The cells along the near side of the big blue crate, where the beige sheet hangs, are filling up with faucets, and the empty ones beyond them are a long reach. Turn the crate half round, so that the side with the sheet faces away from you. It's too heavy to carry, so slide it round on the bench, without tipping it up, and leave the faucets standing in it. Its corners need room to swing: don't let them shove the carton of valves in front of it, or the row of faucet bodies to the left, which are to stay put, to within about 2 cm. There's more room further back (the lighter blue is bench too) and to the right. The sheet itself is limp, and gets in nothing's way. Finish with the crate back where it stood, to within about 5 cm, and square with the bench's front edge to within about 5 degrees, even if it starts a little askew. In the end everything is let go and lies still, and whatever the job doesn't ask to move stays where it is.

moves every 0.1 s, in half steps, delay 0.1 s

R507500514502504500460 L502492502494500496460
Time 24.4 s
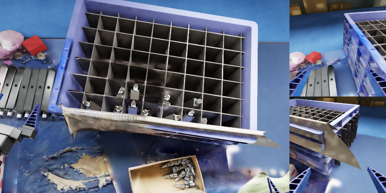C575 R608656240466529590593498536104e600606124 L421652287523524594597501476103e397662164

R512500531504508498460 L504486504489500489460
R519496553506512498465 L506472506481498483465
R525494567508516496484 L510468506473496481484
R530488588510524495494 L518458507467492476494
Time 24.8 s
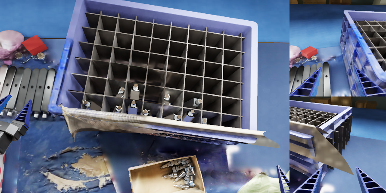C575 R612655248474527593596495528059e604608127 L422649288525533591597488477059e393657171

R531484600510530495500 L526458507463490474500
R525476603506532494500 L534458506461486476500
R521470603504534492500 L538462504459484476500
R507458598495536490500 L544468500459480478500
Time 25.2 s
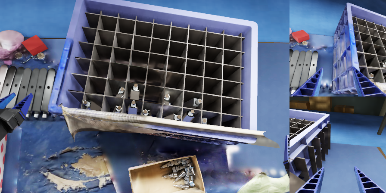C575 R620652268499523597599489504056e612609137 L428641288526553581593465493056e385642189

R495450592487538489500 L546472500459476482500
R471452563470532490500 L550478497461476484500
R458458536460526496500 L552480497463474486500
R449468511452522502500e505450604 L554488493461470488500
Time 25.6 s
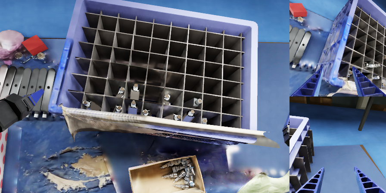C575 R620643283525535590596482480056e621595161 L438637288522572566586454523056e386623207

R436474501446516505500e502470610 L554490493462468490500e544420572
R436480489441510511500e497480606 L557494491464466494500e551428567
R435482483443506515500e491484604 L551500489464462498500
R445488481449504517500 L557506485466462498500
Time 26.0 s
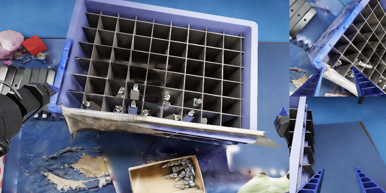C575 R610642281531567568595478478056e621588180 L449636285512587548572459556056e395609222

R453496482455504520500 L553510485468460498500e564450547
R457506478455504520500 L549518484470458500500e557442531
R455510476455502522500 L543524486472456505500
R453516472455502524500 L539532484474456507500
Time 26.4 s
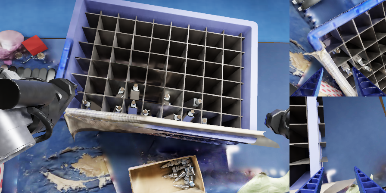C575 R599643276521590539597484483056e617586198 L460639282502596528550475583056e409601232

R453520470455502524500 L535538482474456509500
R457522472461500520500 L523538483480462509500
R465526474467502518500e476492535 L515534487486468509500
R475522479477502515500e483490521 L508526490490476507500e524482505
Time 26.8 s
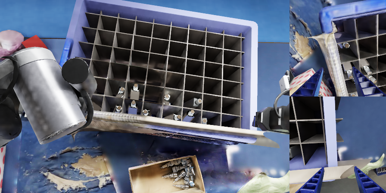C575 R589647269506599509599496486056e612586209 L466646278491599511524491597056e420596237

R485514489486502509500 L506520492492482506500e518480501
R490506496494500504500 L500508498498490504500
R498504498
hold
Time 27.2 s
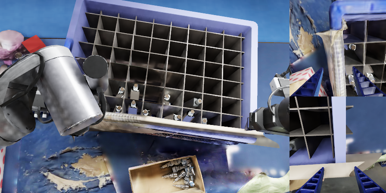C575 R586650267500600500599500486056e610586212 L467650277486599505514497599056e423594237

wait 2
R502526498 L496528502
R502552498 L492556504
R500560494498500500471 L488566501498500500478
R498554494498500500471 L492558502498500500478e488504495
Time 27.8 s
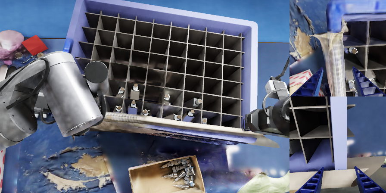C575 R586656267500600501599500486050e611587212 L467656277487599506514496599051e421596237

R497530490500500500483 L496534506500500500487e496486496
R495510484 L496510510
R493500486 L499498510
R493500488 L501498510
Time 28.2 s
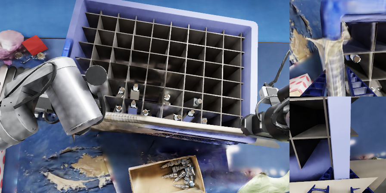C575 R586661265500600501599500485028e612588211 L466662278487599506514496599034e421596237

R489500485 L501496516e512480499
R487500485 L499496520502500502500e514476499
R483500485494502502500 L496494530506502502500
R479500485494504502500 L496492536508504504500
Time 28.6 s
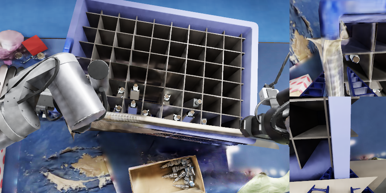C575 R585661264501600502599499484028e612588210 L465662279485599504516499599036e423593237

R475498487494504502500 L494490544510506506500
R473498489496506502500 L494490548510508506500
R471498489496506504500 L491490550512506507500
R470498490496506504500 L492490548512506507500e520482501
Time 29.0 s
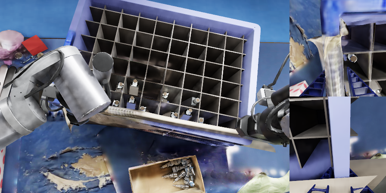C575 R582661264501600501598499479028e611587211 L463662285480598508521496598036e426593238

R470498490494506502500e488488509 L492490548512508507500e522480499
R468498490494506502500e487486511 L494490548512508507500
R470498490496506502500 L494490548512508507500
R470496492496506504500 L496490548512508507500
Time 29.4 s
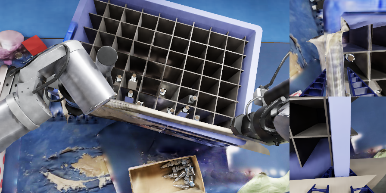C575 R578660263501600499596499473028e610586213 L461661292475596514527493596036e430591239

R468496490496506504500 L496490548512506505500
R468496490496506502500 L496490548512506505500
R468498490496506502500 L498490546512508505500
R466498490496506504500 L498490546512508505500
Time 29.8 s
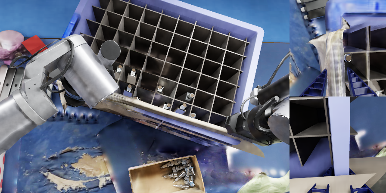C575 R574660263500600498594499466028e608585214 L459661299470594519532490594036e433592240

R466498490496506504500 L500490546512508505500
R464496490494506504500 L500490546512508505500
R464496490494506504500 L500490546512510505500
R464496490496506504500 L502490544510510504500
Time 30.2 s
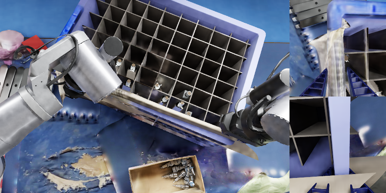C575 R570660263499600497592499461028e607585216 L457660306467591526537488592036e436592240

R464496492496506504500 L502490544510508504500
R464494490496504504500 L502490544512508503500
R462494490496506504500 L502490542512510503500
R464494490496506504500 L504492540512510503500
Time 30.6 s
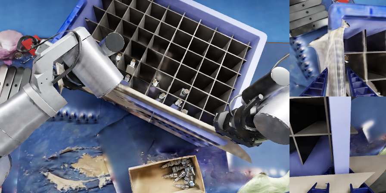C575 R565659262498600495589499455028e605584218 L456659313465588532543485589036e439593241

R462496490496506504500 L504494540510508503500
R462496490496506504500 L504494540510508503500
R460494490498506504500 L506492540512510503500
R460494490498506504500 L506492538510510503500
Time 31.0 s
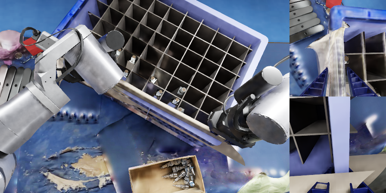C575 R561659262498600495586499449028e603584220 L454658320463585538548482586036e441594241

R460494490496504504500 L508492536510510503500
R460494490496504506500 L508492538510510503500
R460494490498506506500 L508494536510510503500
R460494490498506504500 L510494537510510503500
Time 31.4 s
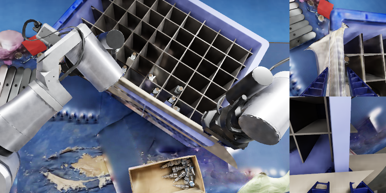C575 R556658261497600494583499444028e601583221 L454658326463581544553479582036e442595242

R458494490496506504500 L510494535510510503500
R458494490496506506500 L510494535510510501500e504514504
R460494490498506506500 L512494535510510501500e502514504
R460494490498506504500 L514494533510510501500
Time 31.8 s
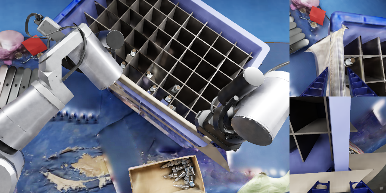C575 R551658261496600493579499439028e599583223 L453657332462578551558477578036e443597242

R459494488498504504500 L514494533510510501500
R459494488496504506500 L514494531508510500500
R459492488496506506500 L516494531508510500500
R458492490498506506500e484486505 L516494531510510501500
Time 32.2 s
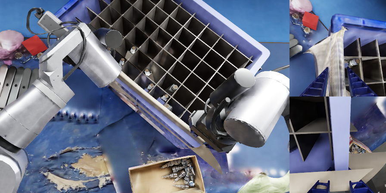C575 R546657260495600492575499434028e597582224 L453656337463574556562475575036e444599243

R462492492500504506500 L517494527508510498500
R468494492498504504500 L517496521506510498500
R476496493 L513498515504508498500
R484496495 L508500508504506498500
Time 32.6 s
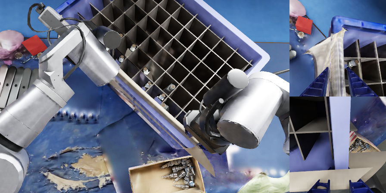C575 R542657259493599492572499431028e596580224 L453656341465572560565472571036e444600243

R494498500 L502502502
R500498502 L496504500
L498504500
hold
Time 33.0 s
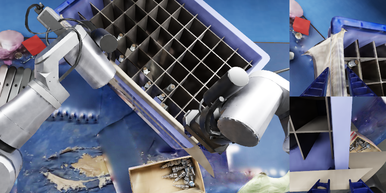C575 R542657259492599491573499431028e595581225 L452656341467571562566471569034e441599243

hold
hold
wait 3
R500502502 L513502489496502498515
R500504502 L523504479492502496515
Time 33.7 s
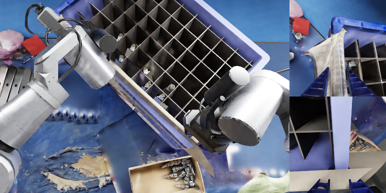C575 R542657259492599491573499431028e596581225 L453656341467571562566471569037e440599243

R500510502 L538504462488504491509
R502516502 L551504448485506487500
R502518504 L559510443483508485500
R502518502 L557514445483508485500
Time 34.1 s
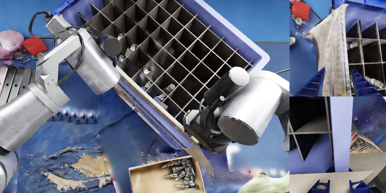C575 R542658260491599491572500431028e596581225 L461658332475579556567472569048e439597242

R500516502 L546514454485506489485
R500514502 L534510466488504491485
R500510502 L521506485494502496491
R500506500 L510502501
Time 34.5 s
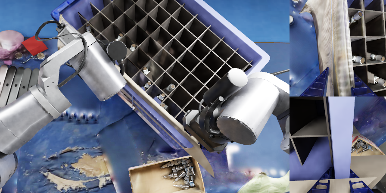C575 R542660260491599491572500431028e596582225 L470661324483586549567474569034e439597242

R492504498 L508498506
R486504493 L512496509
R482502493500500500500 L513492511
R482498493 L517490511
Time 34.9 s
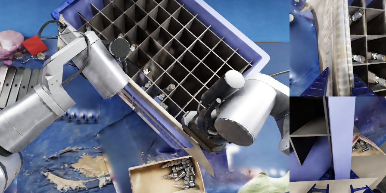C575 R542661260492599491572499430029e596582225 L471662324482586547567476570035e441597242

R474498491500502502500 L519488513504504500500
R469496488 L521486517504506500500
R465496488500502502500 L519486519506508500500
R461496488498504504500 L519486521508510500500
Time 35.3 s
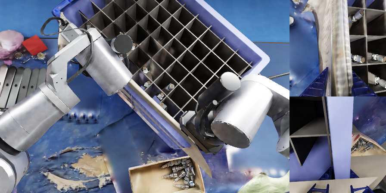C575 R540661259493599492569499428029e595582226 L471661326480586547568477570036e444598243

R461496488498504504500 L519488521508512500500
R461494488498504504500 L519488521508510500500
R459494488498504504500 L517488521508510500500
R459494488498504504500 L517490521506510500500
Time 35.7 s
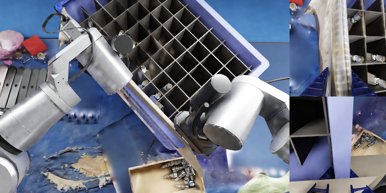C575 R535660259492599492566499425029e593581227 L470661329479584551572478566036e444598243

R459494488500504506500 L519490521506510500500
R459494488500506506500 L519490521508510500500
R461494488498504504500 L519490519508510500500
R459494486498504504500 L519490519506510500500
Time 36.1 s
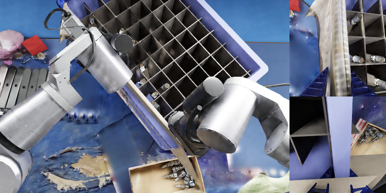C575 R531660259491599492561500421029e591580228 L470660332479582554575478562036e445599243

R461496486498504504500 L521490519506510500500
R461496488498504504500 L521492519508510500500
R461496486498504504500 L521492519508512500500e500508502
R461494488498504504500 L523490517506512500500
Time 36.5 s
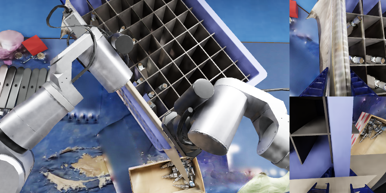C575 R526660258490599493557500418029e588579229 L469660335478579557578479559036e446599243

R463496488498504504500 L523490515506510498500
R461496488498504504500 L523490517508510500500
R460494490498506504500 L525490517508512500500
R462494490498506504500 L527490517506512500500
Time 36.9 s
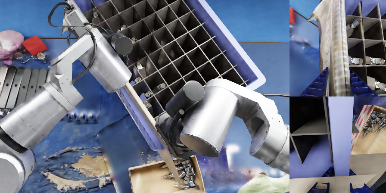C575 R521659257489599492553499415028e586579230 L469659337479577560581480555036e445601243

R462494490500504506500 L527492517506512500500
R462494492500504506500 L527492517508512500500
R462494490498504504500 L527492515508512500500
R460494490498506504500 L527492515506512500500
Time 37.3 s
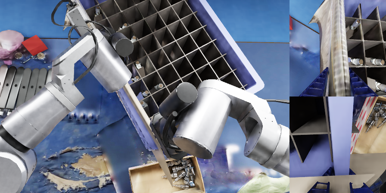C575 R517659258488599493548500412028e584578231 L469659340479575563584481551036e446601243

R460494492498506504500 L529490515506512498500
R462494494500504504500 L529490517506512498500
R462494494500506504500 L529490515506512500500
R462494494500506506500 L529492515508512500500
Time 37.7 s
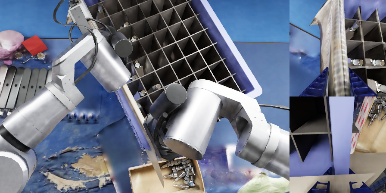C575 R513658257487599493544499410028e580578232 L469659342480573566587482546036e446602243

R462494494500506506500 L529492515508512498500
R464494494498506504500 L531492514506514498500
R462494494498504504500 L531492514506514500500
R464494496500506504500 L531492514508512500500
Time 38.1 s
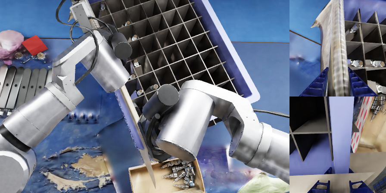C575 R508658258486599493539500408028e578577233 L470658345482570569589483541036e446602244

R464494498500506504500 L531492514508512500500
R464494498500504504500 L533492514506512498500
R464494498500506504500 L533492514506514498500
R462494498500506504500 L533492514506514498500
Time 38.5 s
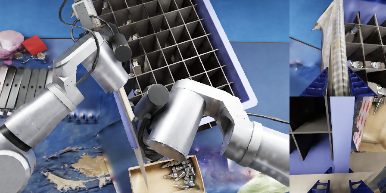C575 R504658258485599494534499406028e575577234 L470658347483567572592484537036e446603244

R464494500500506504500 L533490514506514500500
R464494500500506506500 L533490514506512500500
R464492500500506506500 L533492514508512498500
R464492500500506504500 L535492514508512498500
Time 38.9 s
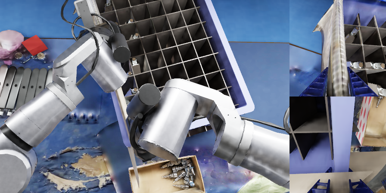C575 R499657259484599495529500404028e572576234 L471657350485564575594485532036e446604244

R464494500500506504500 L535492512506512500500
R466494502500506504500 L535492512506514500500
R466494504500506504500 L535492512506514498500
R466494504500506504500 L535492512506514498500
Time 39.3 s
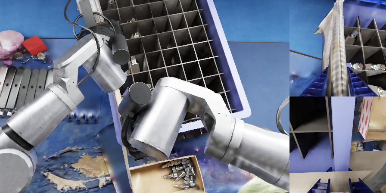C575 R495657260483598495524499403028e568576235 L472657353487561578595486527036e446604244

R466494504502508504500 L535492512506514498500
R466494504502508504500 L535492512506512500500
R466494506502506504500e484508507 L535492512506512500500
R466494506500506504500e484510509 L535492512508514498500
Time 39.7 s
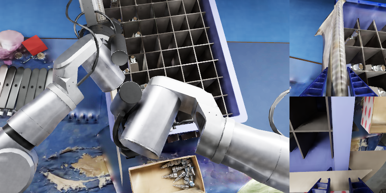C575 R491656261482598496518500402028e565576236 L473657355490559580597487522036e446605244

R470494504500504504500 L536492510506512498500
R474494503500504504500 L534494506504510498500
R484498501 L522496505504510498500
R492500502 L512498503502508498500
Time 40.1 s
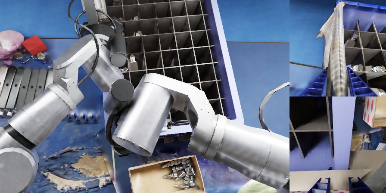C575 R488656263481598496515499401028e563577237 L474656357492556582598488518036e446606244

R504502500 L500500502502506498500
R512504499 L488500501e474508499
R512504499 L490500499
R506506498 L494500500
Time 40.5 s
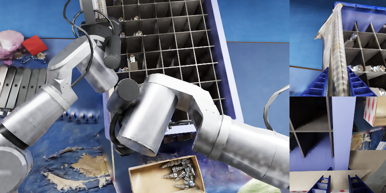C575 R488656263479598497514500401028e564577236 L473656358496555584598486514034e442607244

R502506498
R504506498
R504506498
R504506498
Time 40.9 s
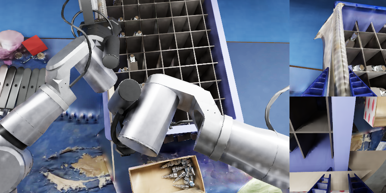C575 R488656263479598497514500401028e565577236 L473656357496555583598486514034e442607244

hold
hold
hold
hold
R504482500500500500527 L501492488500500500521
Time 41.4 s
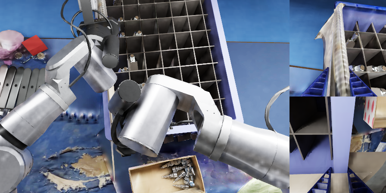C575 R489656263480598497515500401028e565577236 L473656358496555583598486514034e441607244

R506466502500500500527 L501484474500500500521
R528454509506494498517 L504472458500502500513
R549454513512488493500 L507466448
R591464523521474485500 L498462422494490494500
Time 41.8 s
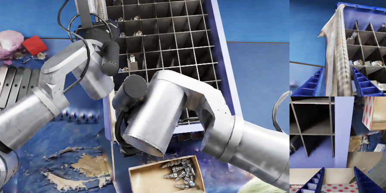C575 R493651264481598498518502402055e568575234 L472652351496555583598486515054e435602242

R621472530529460479500 L489464395487476487500
R636482541531458476500 L484470385481466483500
R632486543533456474500 L480478383479460479500e475478487
R627490554533456474500 L484484385477454479500e486488491
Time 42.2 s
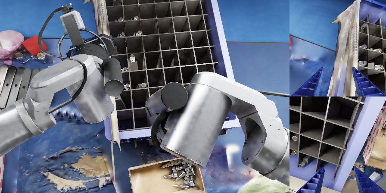C575 R518646271495599516546517413055e580572228 L468646330485565574591479537055e428594239

R623492562533454472500 L490490385475452475500
R616496576535454472500 L504492390475452475500
R608498584535452472500 L507492396475452477500
R597502595533454472500 L523496399475452477500
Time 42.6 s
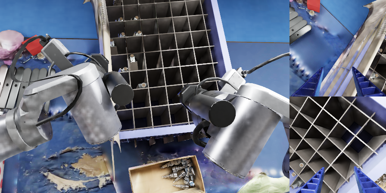C575 R543644287504591542577524441055e593574221 L466645306475581553566475571055e427591238

R587504603533454474500 L531496399477450477500
R576506612533454476500 L547500400475450477500
R572506620533458476500 L555502403475450475500e526476497
R560510627531460476500 L565504407477450475500e526474495
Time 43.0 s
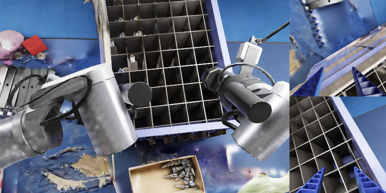C575 R559644310501576565596517478055e601580218 L474645284476593526531482593055e432589238

R553514631529462477500 L567506411477450479500
R539516610523472483500 L562512427481462481500
R532516588517480487500 L551512444485470485500
R517514565510486491500 L536518462489480489500e506492498
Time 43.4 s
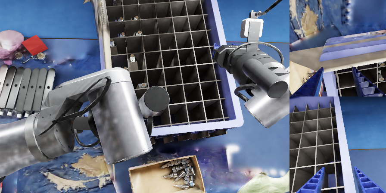C575 R568646334493562578600503507055e601586223 L487647267486599504497495600055e436586238

R514516549506494496500 L525520475492488494500e502490496
R505508524 L506512490498492500500
R504502508 L502504496
hold
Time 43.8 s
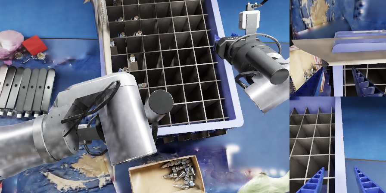C575 R570649342491559580599500512055e598590227 L491650262489599499489500599055e437586238

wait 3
R496522534 L498526502
R495546566 L496552502
R498558572500502500472 L488560499500500500472
R504548570500504500472 L488554499500502500472
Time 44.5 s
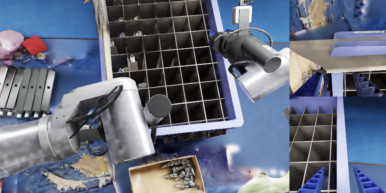C575 R568655350490559580599500513050e593594233 L491656263489599499489500599049e436588239

R506526540500504500483 L484532501500500500483
R511506513 L482512501
R516498501 L482500505
R520500501 L484500505
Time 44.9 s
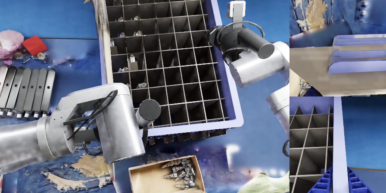C575 R568660357491559580599500512028e586601239 L488661263490599499489500599027e433590239

R522500499 L482500507e488490493
R526500497 L482500509500502500500e488488493
R532500494498506500500 L475500515502504502500
R537500490496508498500 L469500518
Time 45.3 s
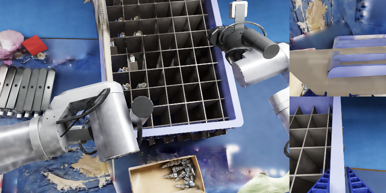C575 R569660357489559580599501512028e587601238 L487661263491600498491501600028e431589238

R537498486494510496500 L465500520502504504500
R537498484494512496500 L463500522502506504500
R537498484494514496500 L461498524502504504500
R535496484494514494500 L461498524502504504500
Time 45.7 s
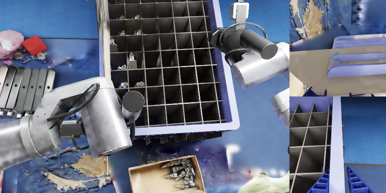C575 R570660354493562578600502507029e588599238 L483661265491600499497501600028e428589237

R535496484496512494500 L461498524502504504500
R533496484496512496500 L461498524502504504500
R533496484494512496500 L461498526502504504500
R533496484494512496500 L461498526502504504500
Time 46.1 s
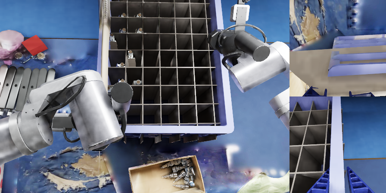C575 R570660351498564577600502501029e588596237 L478660268490599499503501600028e426589237

R531494486494512496500 L463498526502504504500e490490494
R531494484494512496500 L463498526502506504500e492488492
R531494486494514496500 L463498526504504504500
R529494485496514496500 L463498526504504504500
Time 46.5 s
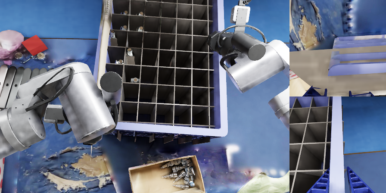C575 R571660348502568574600502495030e587594237 L473660271489599500509501600028e425588236

R529494485496512496500 L463498526502506506500
R529494483494512496500 L463496528502504506500
R529494483494514498500 L465498528502504504500
R529494483494512496500 L467498526502504504500
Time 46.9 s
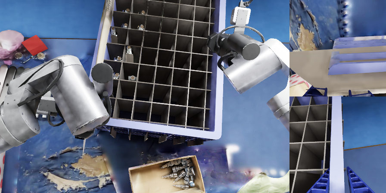C575 R571660345506570571599502489030e586593236 L469660275487599501515501599028e424589236

R529494483494512496500 L467498528504504504500
R527494483494514498500 L467496528504506504500
R527496483494514498500 L467496528504504504500
R525496481494512498500 L465496528504504504500
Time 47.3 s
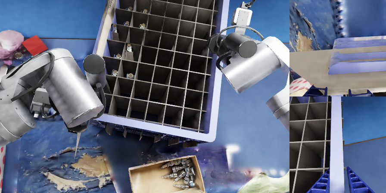C575 R572659342510573567598502483030e585591236 L465659278487599502521501598028e423589236

R525496481494512498500 L465496528502504506500
R525496481494512498500 L465496528502504506500e502490496
R525496481494514496500 L469498528504504504500e502490496
R525496481494514496500 L469496528504504504500
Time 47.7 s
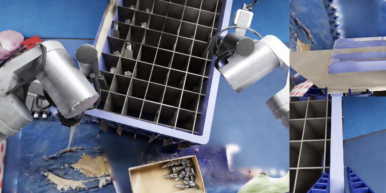C575 R571659339513576564597502477030e585590236 L461659282485599503527501596028e423589236

R525496481494512498500e506502498 L466496530504506504500
R523496481494512498500e506502498 L468496530504506504500
R523498481494512498500 L471496529504504504500
R523498479494512498500 L471496529504504506500
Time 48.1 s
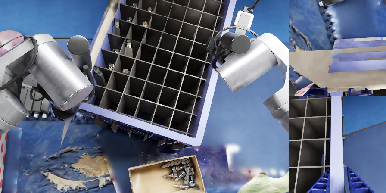C575 R571659336517578560596502471029e584589236 L458659286484599505533501594028e424588236

R523498479494514498500 L470496531504506506500
R523498479494514498500 L470496531504506506500
R521498479492512498500 L470496531506504504500
R521498477492512498500 L470496531506504504500
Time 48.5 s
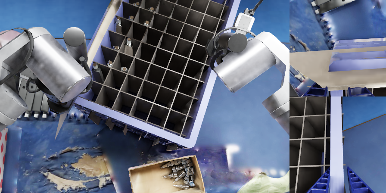C575 R571658332519580557594502465030e583588236 L455658290482598506539501592028e425589236

R521498477494514498500 L470496531506504506500
R521498477494514498500 L470494531506504506500
R521498479492512498500 L472494531504506506500
R519498477492512498500 L472494531506506506500
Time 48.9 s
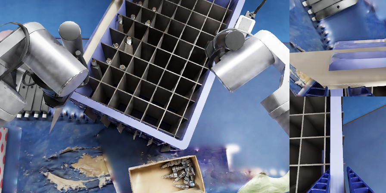C575 R570658329521583552591502459030e582587236 L452658294481598508544501590028e426590237

R519498477494514498500 L472494531506504506500
R519496477494514498500 L472494531506504506500
R517498477492512498500 L472494531506506506500
R517498477492512500500 L474494531506506506500
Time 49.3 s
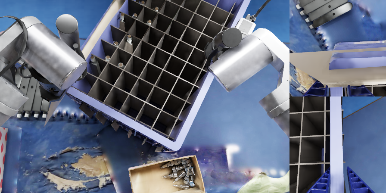C575 R569658325523585548589502454030e581587237 L449658298479597511550501587028e428590238

R517498475494512500500 L474494531506506506500
R517498475494514498500 L474494531508506504500
R517498475492512498500 L476494531508504504500
R517498475492512500500 L476494533508504506500e510496501
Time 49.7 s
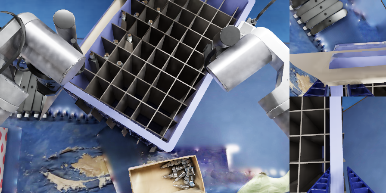C575 R568658322524587544586502448030e580586236 L446657302477596514555501584028e429591238

R517498473492514500500 L476494533508506506500
R515498473492514498500 L476492531508506506500
R515498473492512498500 L479492529508506506500
R515498473494512500500e508504498 L478492531508506506500
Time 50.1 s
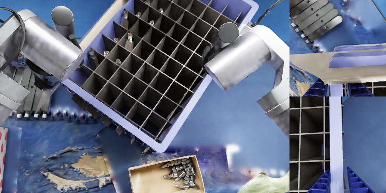C575 R566657318524589539582502443030e580585236 L444657306475595517560501580028e431590239

R515498473494512500500 L478492533508506506500
R515500475492512500500 L480492531508506504500
R515500477492512500500 L483492527508506504500
R515500477494510498500 L483492525508504504500
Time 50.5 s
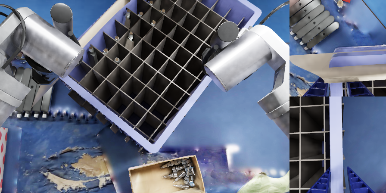C575 R565657315524591535579503439030e580585236 L443657310473594521564501577028e432591239

R513500483494508496500 L489494517506502504500
R511498489494506496500 L493498512
R508498496496504496500 L500500504
R504496500 L506500496
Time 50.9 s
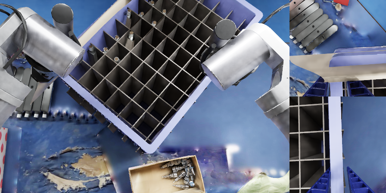C575 R564657313525591532577501436030e579585237 L442656311472593523565501576028e432591239

R504496500 L506500496
R506498500 L504500498
R506498498
R504498498
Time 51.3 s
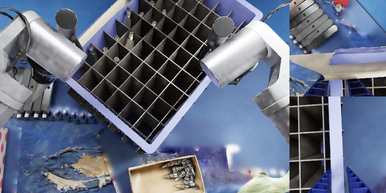C575 R564656313526591531576500435028e577585237 L442657311471593524565501576028e431590239

R504498498
R504498498
R504498498
R504498498
R504498498
R504500498
R504500498
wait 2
R502492496500502500527 L506484496500500500527
R498486494500502500527 L510468493500500500527
R488474495502500502516 L523458477498508500517
R480470493 L536458466496516500500
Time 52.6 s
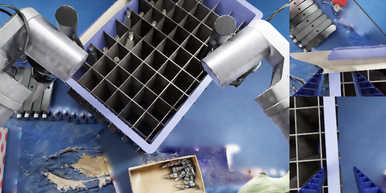C575 R566654312528591530575499434054e578584237 L445652310472593525566499575053e431588238

R490458505510498497500 L569466441492540502500
R499452516518498491500 L596476423488558501500
R510462531525496485500 L609484411488568501500
R518478541529496483500 L605488413488568501500e496500498
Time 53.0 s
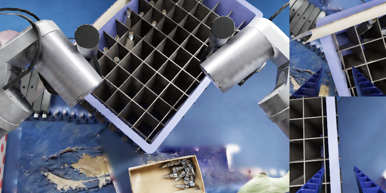C575 R567646313533586538575500434055e578581235 L461646298482594527586502550055e430583235

R526494543529496483500 L605494413488568501500e508510506
R528498547529496483500 L609502413486570501500
R530504550527498483500 L607504413486570501500
R529510552525496483500 L606504415488568501500
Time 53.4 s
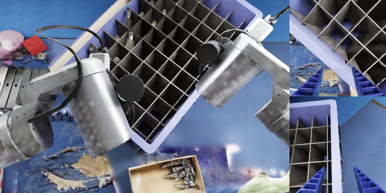C575 R574643323544571555575504434055e580580233 L484644280495597525600504502055e432583236

R530520550521496485500 L606508417488570501500
R528524549517496489500 L606512415486570501500
R522524541512498493500 L586514432490556499500
R518524533508498496500 L569514447492544500500e547524512
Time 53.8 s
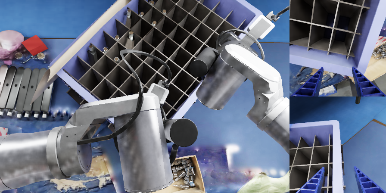C575 R582645333551557565576506435055e580583235 L507646264506598516588502453055e442584238

R507520524e501526512 L544520464494530502500e537526512
R503516518e503524510 L529524477494520502500
R495510512 L510516493498508502500
R494506506 L500506498
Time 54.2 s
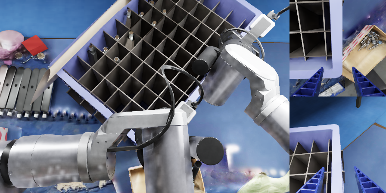C575 R585648337552554566576506435055e580587237 L516649257510599511577499436055e449588239

R488504505 L494502502
R488506505 L494502502
R488506503 L494502502
R488504503 L494502502
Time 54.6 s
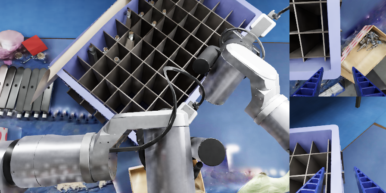C575 R585648337552554566576506435055e580588237 L517649257510599511577499436055e449588239

R492502502 L494502502
R496502502 L496502500
R496502500
R498502500
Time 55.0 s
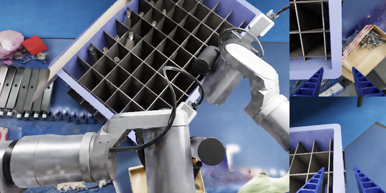C575 R584648338551554567577507436055e580589238 L516650257509599511577500436055e449588240

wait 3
R523524529 L502528504
R545548560 L506554508
R561556563500504498474 L506564504498502500472
R557548557502504498474 L506556504498502500472
R537526530502504500485 L500532504500500500483
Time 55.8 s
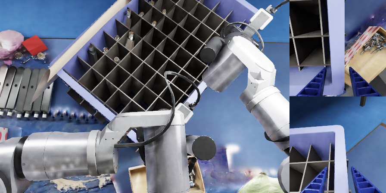C575 R591657349550554567578506437038e576597242 L517659258509599511577500436037e449592241

R522506505 L498510502
R512496497 L496500504
R516498493 L494500506
R518496493 L490500507
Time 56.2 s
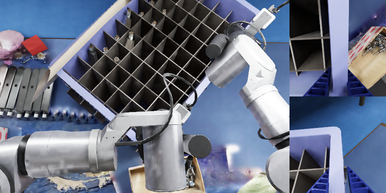C575 R595660351550554567577507437030e575601243 L516662259509599511577500436027e449594242

R527496487 L485498511
R531496482498506498500 L479498511500502502500
R535496476498510498500e524500491 L475498513500504502500
R536496468496512500500e524498491 L469496512502504502500
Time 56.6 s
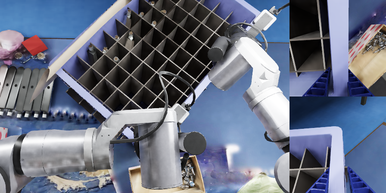C575 R594660349549555568578508438032e578599242 L515662259510599509575498434029e447594242

R534498462494514502500 L467496510502506502500
R534496458492516500500 L468496508502506502500
R534496458492516500500 L470496506502506502500
R532496458494516502500 L470496506502506502500
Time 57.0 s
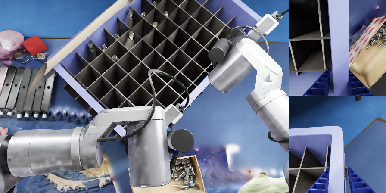C575 R595660344551559563574508434032e580598241 L510662258510599508571499430029e442594242

R532496458494516502500 L470496506502506502500
R532496458492516500500 L470494506502506502500
R530496457492516500500 L470496506500506502500
R530496457494516502500 L470496506500506502500
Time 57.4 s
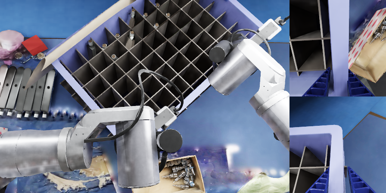C575 R595659338552563558570507429033e582595239 L505661258510599507567499425029e438594241

R530496455494516502500 L470496506502506502500
R528496455492514502500 L470494506502508502500e478486491
R528496455492514502500 L472496509502508502500e478486491
R526496457492516502500 L471496511502506502500
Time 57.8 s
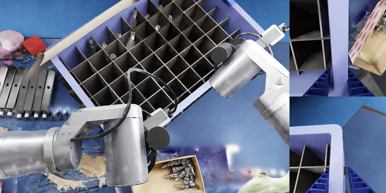C575 R595659331553567552565507425033e584593238 L500661257509599505562498421029e433593240

R526496457492516502500 L471494511502506502500
R524496457494514504500e519498489 L471494511502506502500
R524498457494514504500 L471496511502506502500
R524498457492514502500 L473496511502506502500
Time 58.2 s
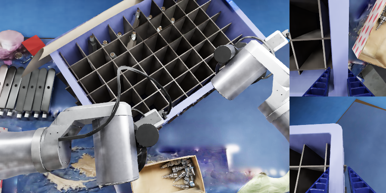C575 R594659325553571547560507420032e586592236 L495660257509600504557499418029e430593239

R522498457492516502500 L471496511502506502500
R520498457492516504500 L471494513502506502500
R520498457492514504500 L473494513502508502500
R520498457492514504500 L473494513502508502500
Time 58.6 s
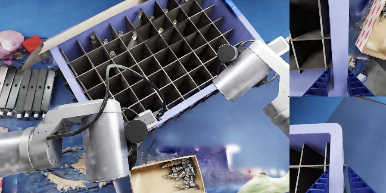C575 R594659319552575540555507417032e587591235 L490660258508600503551499414029e426593238

R520498457492514504500 L473494513502506500500e483486489
R518498457492514504500 L473494513502506500500e483486489
R518498455492514504500 L473494515502506502500
R516498457492514504500 L475496515502506502500
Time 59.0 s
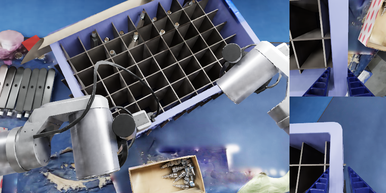C575 R593659313550579535550506413032e589589234 L486660258508600502546499411029e423591236

R516498457492514504500 L475496515502506502500
R514498457492514504500 L475494517502506502500
R514498455492514504500 L473494517502506502500
R512498455492514504500 L475494517504506500500
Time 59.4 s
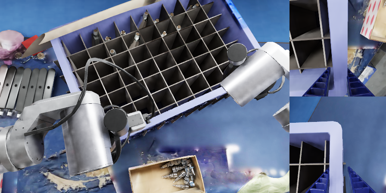C575 R591658307548583529544506410033e591588232 L481659259506600501540498408029e420591235

R512498457492514504500 L475494517504506500500e487488489
R510498456492514504500 L477494517502506502500e489486489
R510498456492514506500 L477494517502506502500
R510498456492512506500 L477494519504506502500
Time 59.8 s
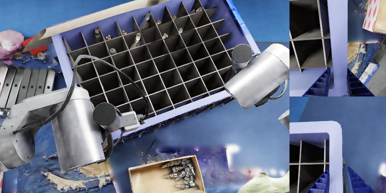C575 R590658301545586523538506408033e593587230 L477659260505600500534498406029e418590234

R508498456492512506500 L477494521504506500500
R508498456492514506500 L477494521504506500500
R506498454492514506500 L477494521504504500500
R506498456492512506500 L479494521504506502500
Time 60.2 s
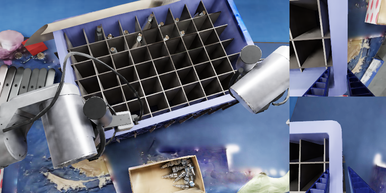C575 R588658295540590518531505405033e595586228 L473659261505600500528498404029e416590233

R506500456492512506500 L479492521502506502500
R504500456492512506500 L479492521502506500500e493486490
R504500456492512506500e511486483 L479492521504504500500e491484488
R502500456492512508500e511484483 L479492523506506500500
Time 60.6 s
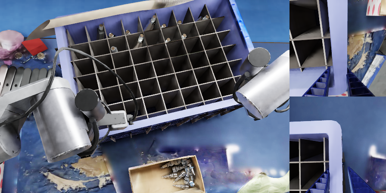C575 R586657289535593514525505403033e598585226 L469658263503600498522498402029e414590232

R502500458492510508500 L483492523504506500500
R502500456492510508500 L481494523504506500500
R500500456492512508500 L483494523504506500500
R498500456492512508500 L483494523504506500500
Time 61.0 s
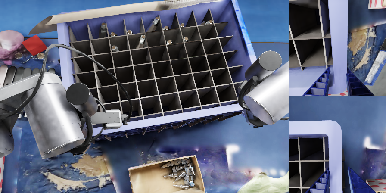C575 R583657283529595510519504402033e600584223 L465658264502600498516498401029e413589231

R498502458492510508500 L481494523504506500500
R498502458492510508500 L483494525504506500500e496488492
R496502458492510508500 L483492525504506500500e498486492
R494502456494510510500 L483492525506506500500
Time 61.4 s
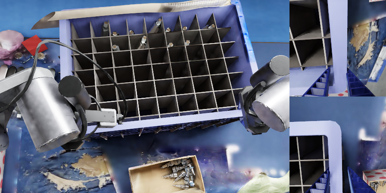C575 R581657278522597506512504401033e603583220 L462657266501600498510497400030e412588230

R494502456494510510507 L485492525506506500500
R494502458492510510500 L485492525504506500500
R492502458492510510500 L485492525504506500500
R494502462494508508500e511492479 L489494523504504500500
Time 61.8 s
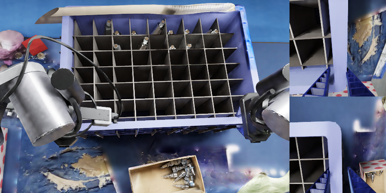C575 R578656273515599504505503400033e606583216 L458657269500600498504498400029e412588229

R496502466494506506500e509492482 L491494522504504500500
R499502476494504502500 L493496516
R501502484494504502500 L497498510
R503502490494502500500 L498498504e495488490
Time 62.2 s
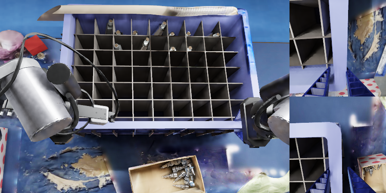C575 R576656270511599503502503400033e607582214 L456657270499600498501498400029e412588229

R502500496494502500500 L498500500e495488490
R502500496
R502500494
R502502494
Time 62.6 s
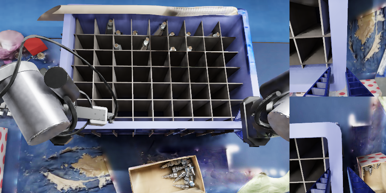C575 R576656270510599501501501400031e606582215 L456657270500600499501499400027e411586228

R502502494
R502502494
R502502494
R502502494
R502502494
R502502494
R502502494
R502502494
R502502494
R502502494
R502492494498500500540 L502490502502502500540
R500484494498500500540 L500482502502502500540
R498466502502500500536 L498468494498500500539
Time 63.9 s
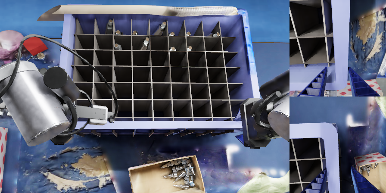C575 R576656269511599499501499400053e606582214 L456655271500600501501501400050e411586228

R496452502502500500517 L499458490496500500520
R495436490502500500506 L501442478498500500508
R495426478 L500432466
R500434462 L501440450
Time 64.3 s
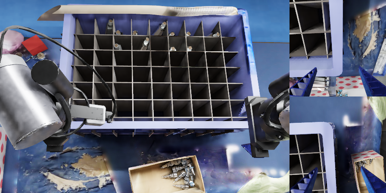C575 R576646266511599498501498400079e606580213 L456645268500600500501500400079e411582226

R503446448 L501452436
R505468448 L499472440
R504482460e516492461 L499488450
R503494480e507492474 L498498470
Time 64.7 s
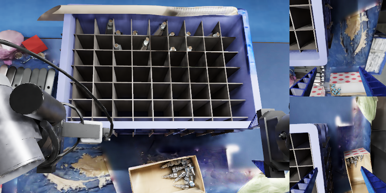C575 R576637256511599499501499400079e609578206 L457637258501600501502501400079e408578221

L499500486e496508502
L496502494e498510506
R498498504 L498504494
R498498504 L498504494
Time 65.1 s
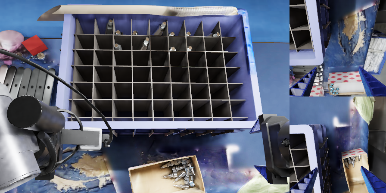C575 R577636254511599499501499400079e610577204 L457636256501600501501501400079e407579221

L498502494
L498502496
hold
hold
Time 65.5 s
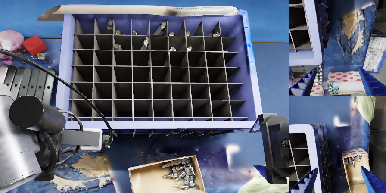C575 R577636254511599500501499400079e610577204 L456636255500600500501500400079e407579221

hold
hold
hold
hold
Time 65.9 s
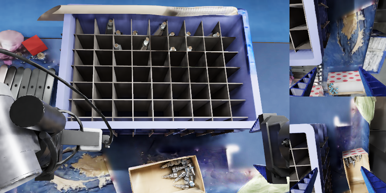C575 R577636254511599500501500400079e610577204 L456637255500600500501500400079e407579221

hold
hold
hold
hold
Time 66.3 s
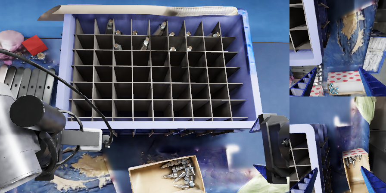C575 R577636254511599500501500400079e610577204 L456637255500600500501500400079e407579221

hold
hold
hold
hold
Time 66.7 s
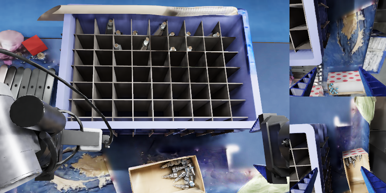C575 R577636254511599500501500400079e610577204 L456637255500600500501500400079e407579221

done
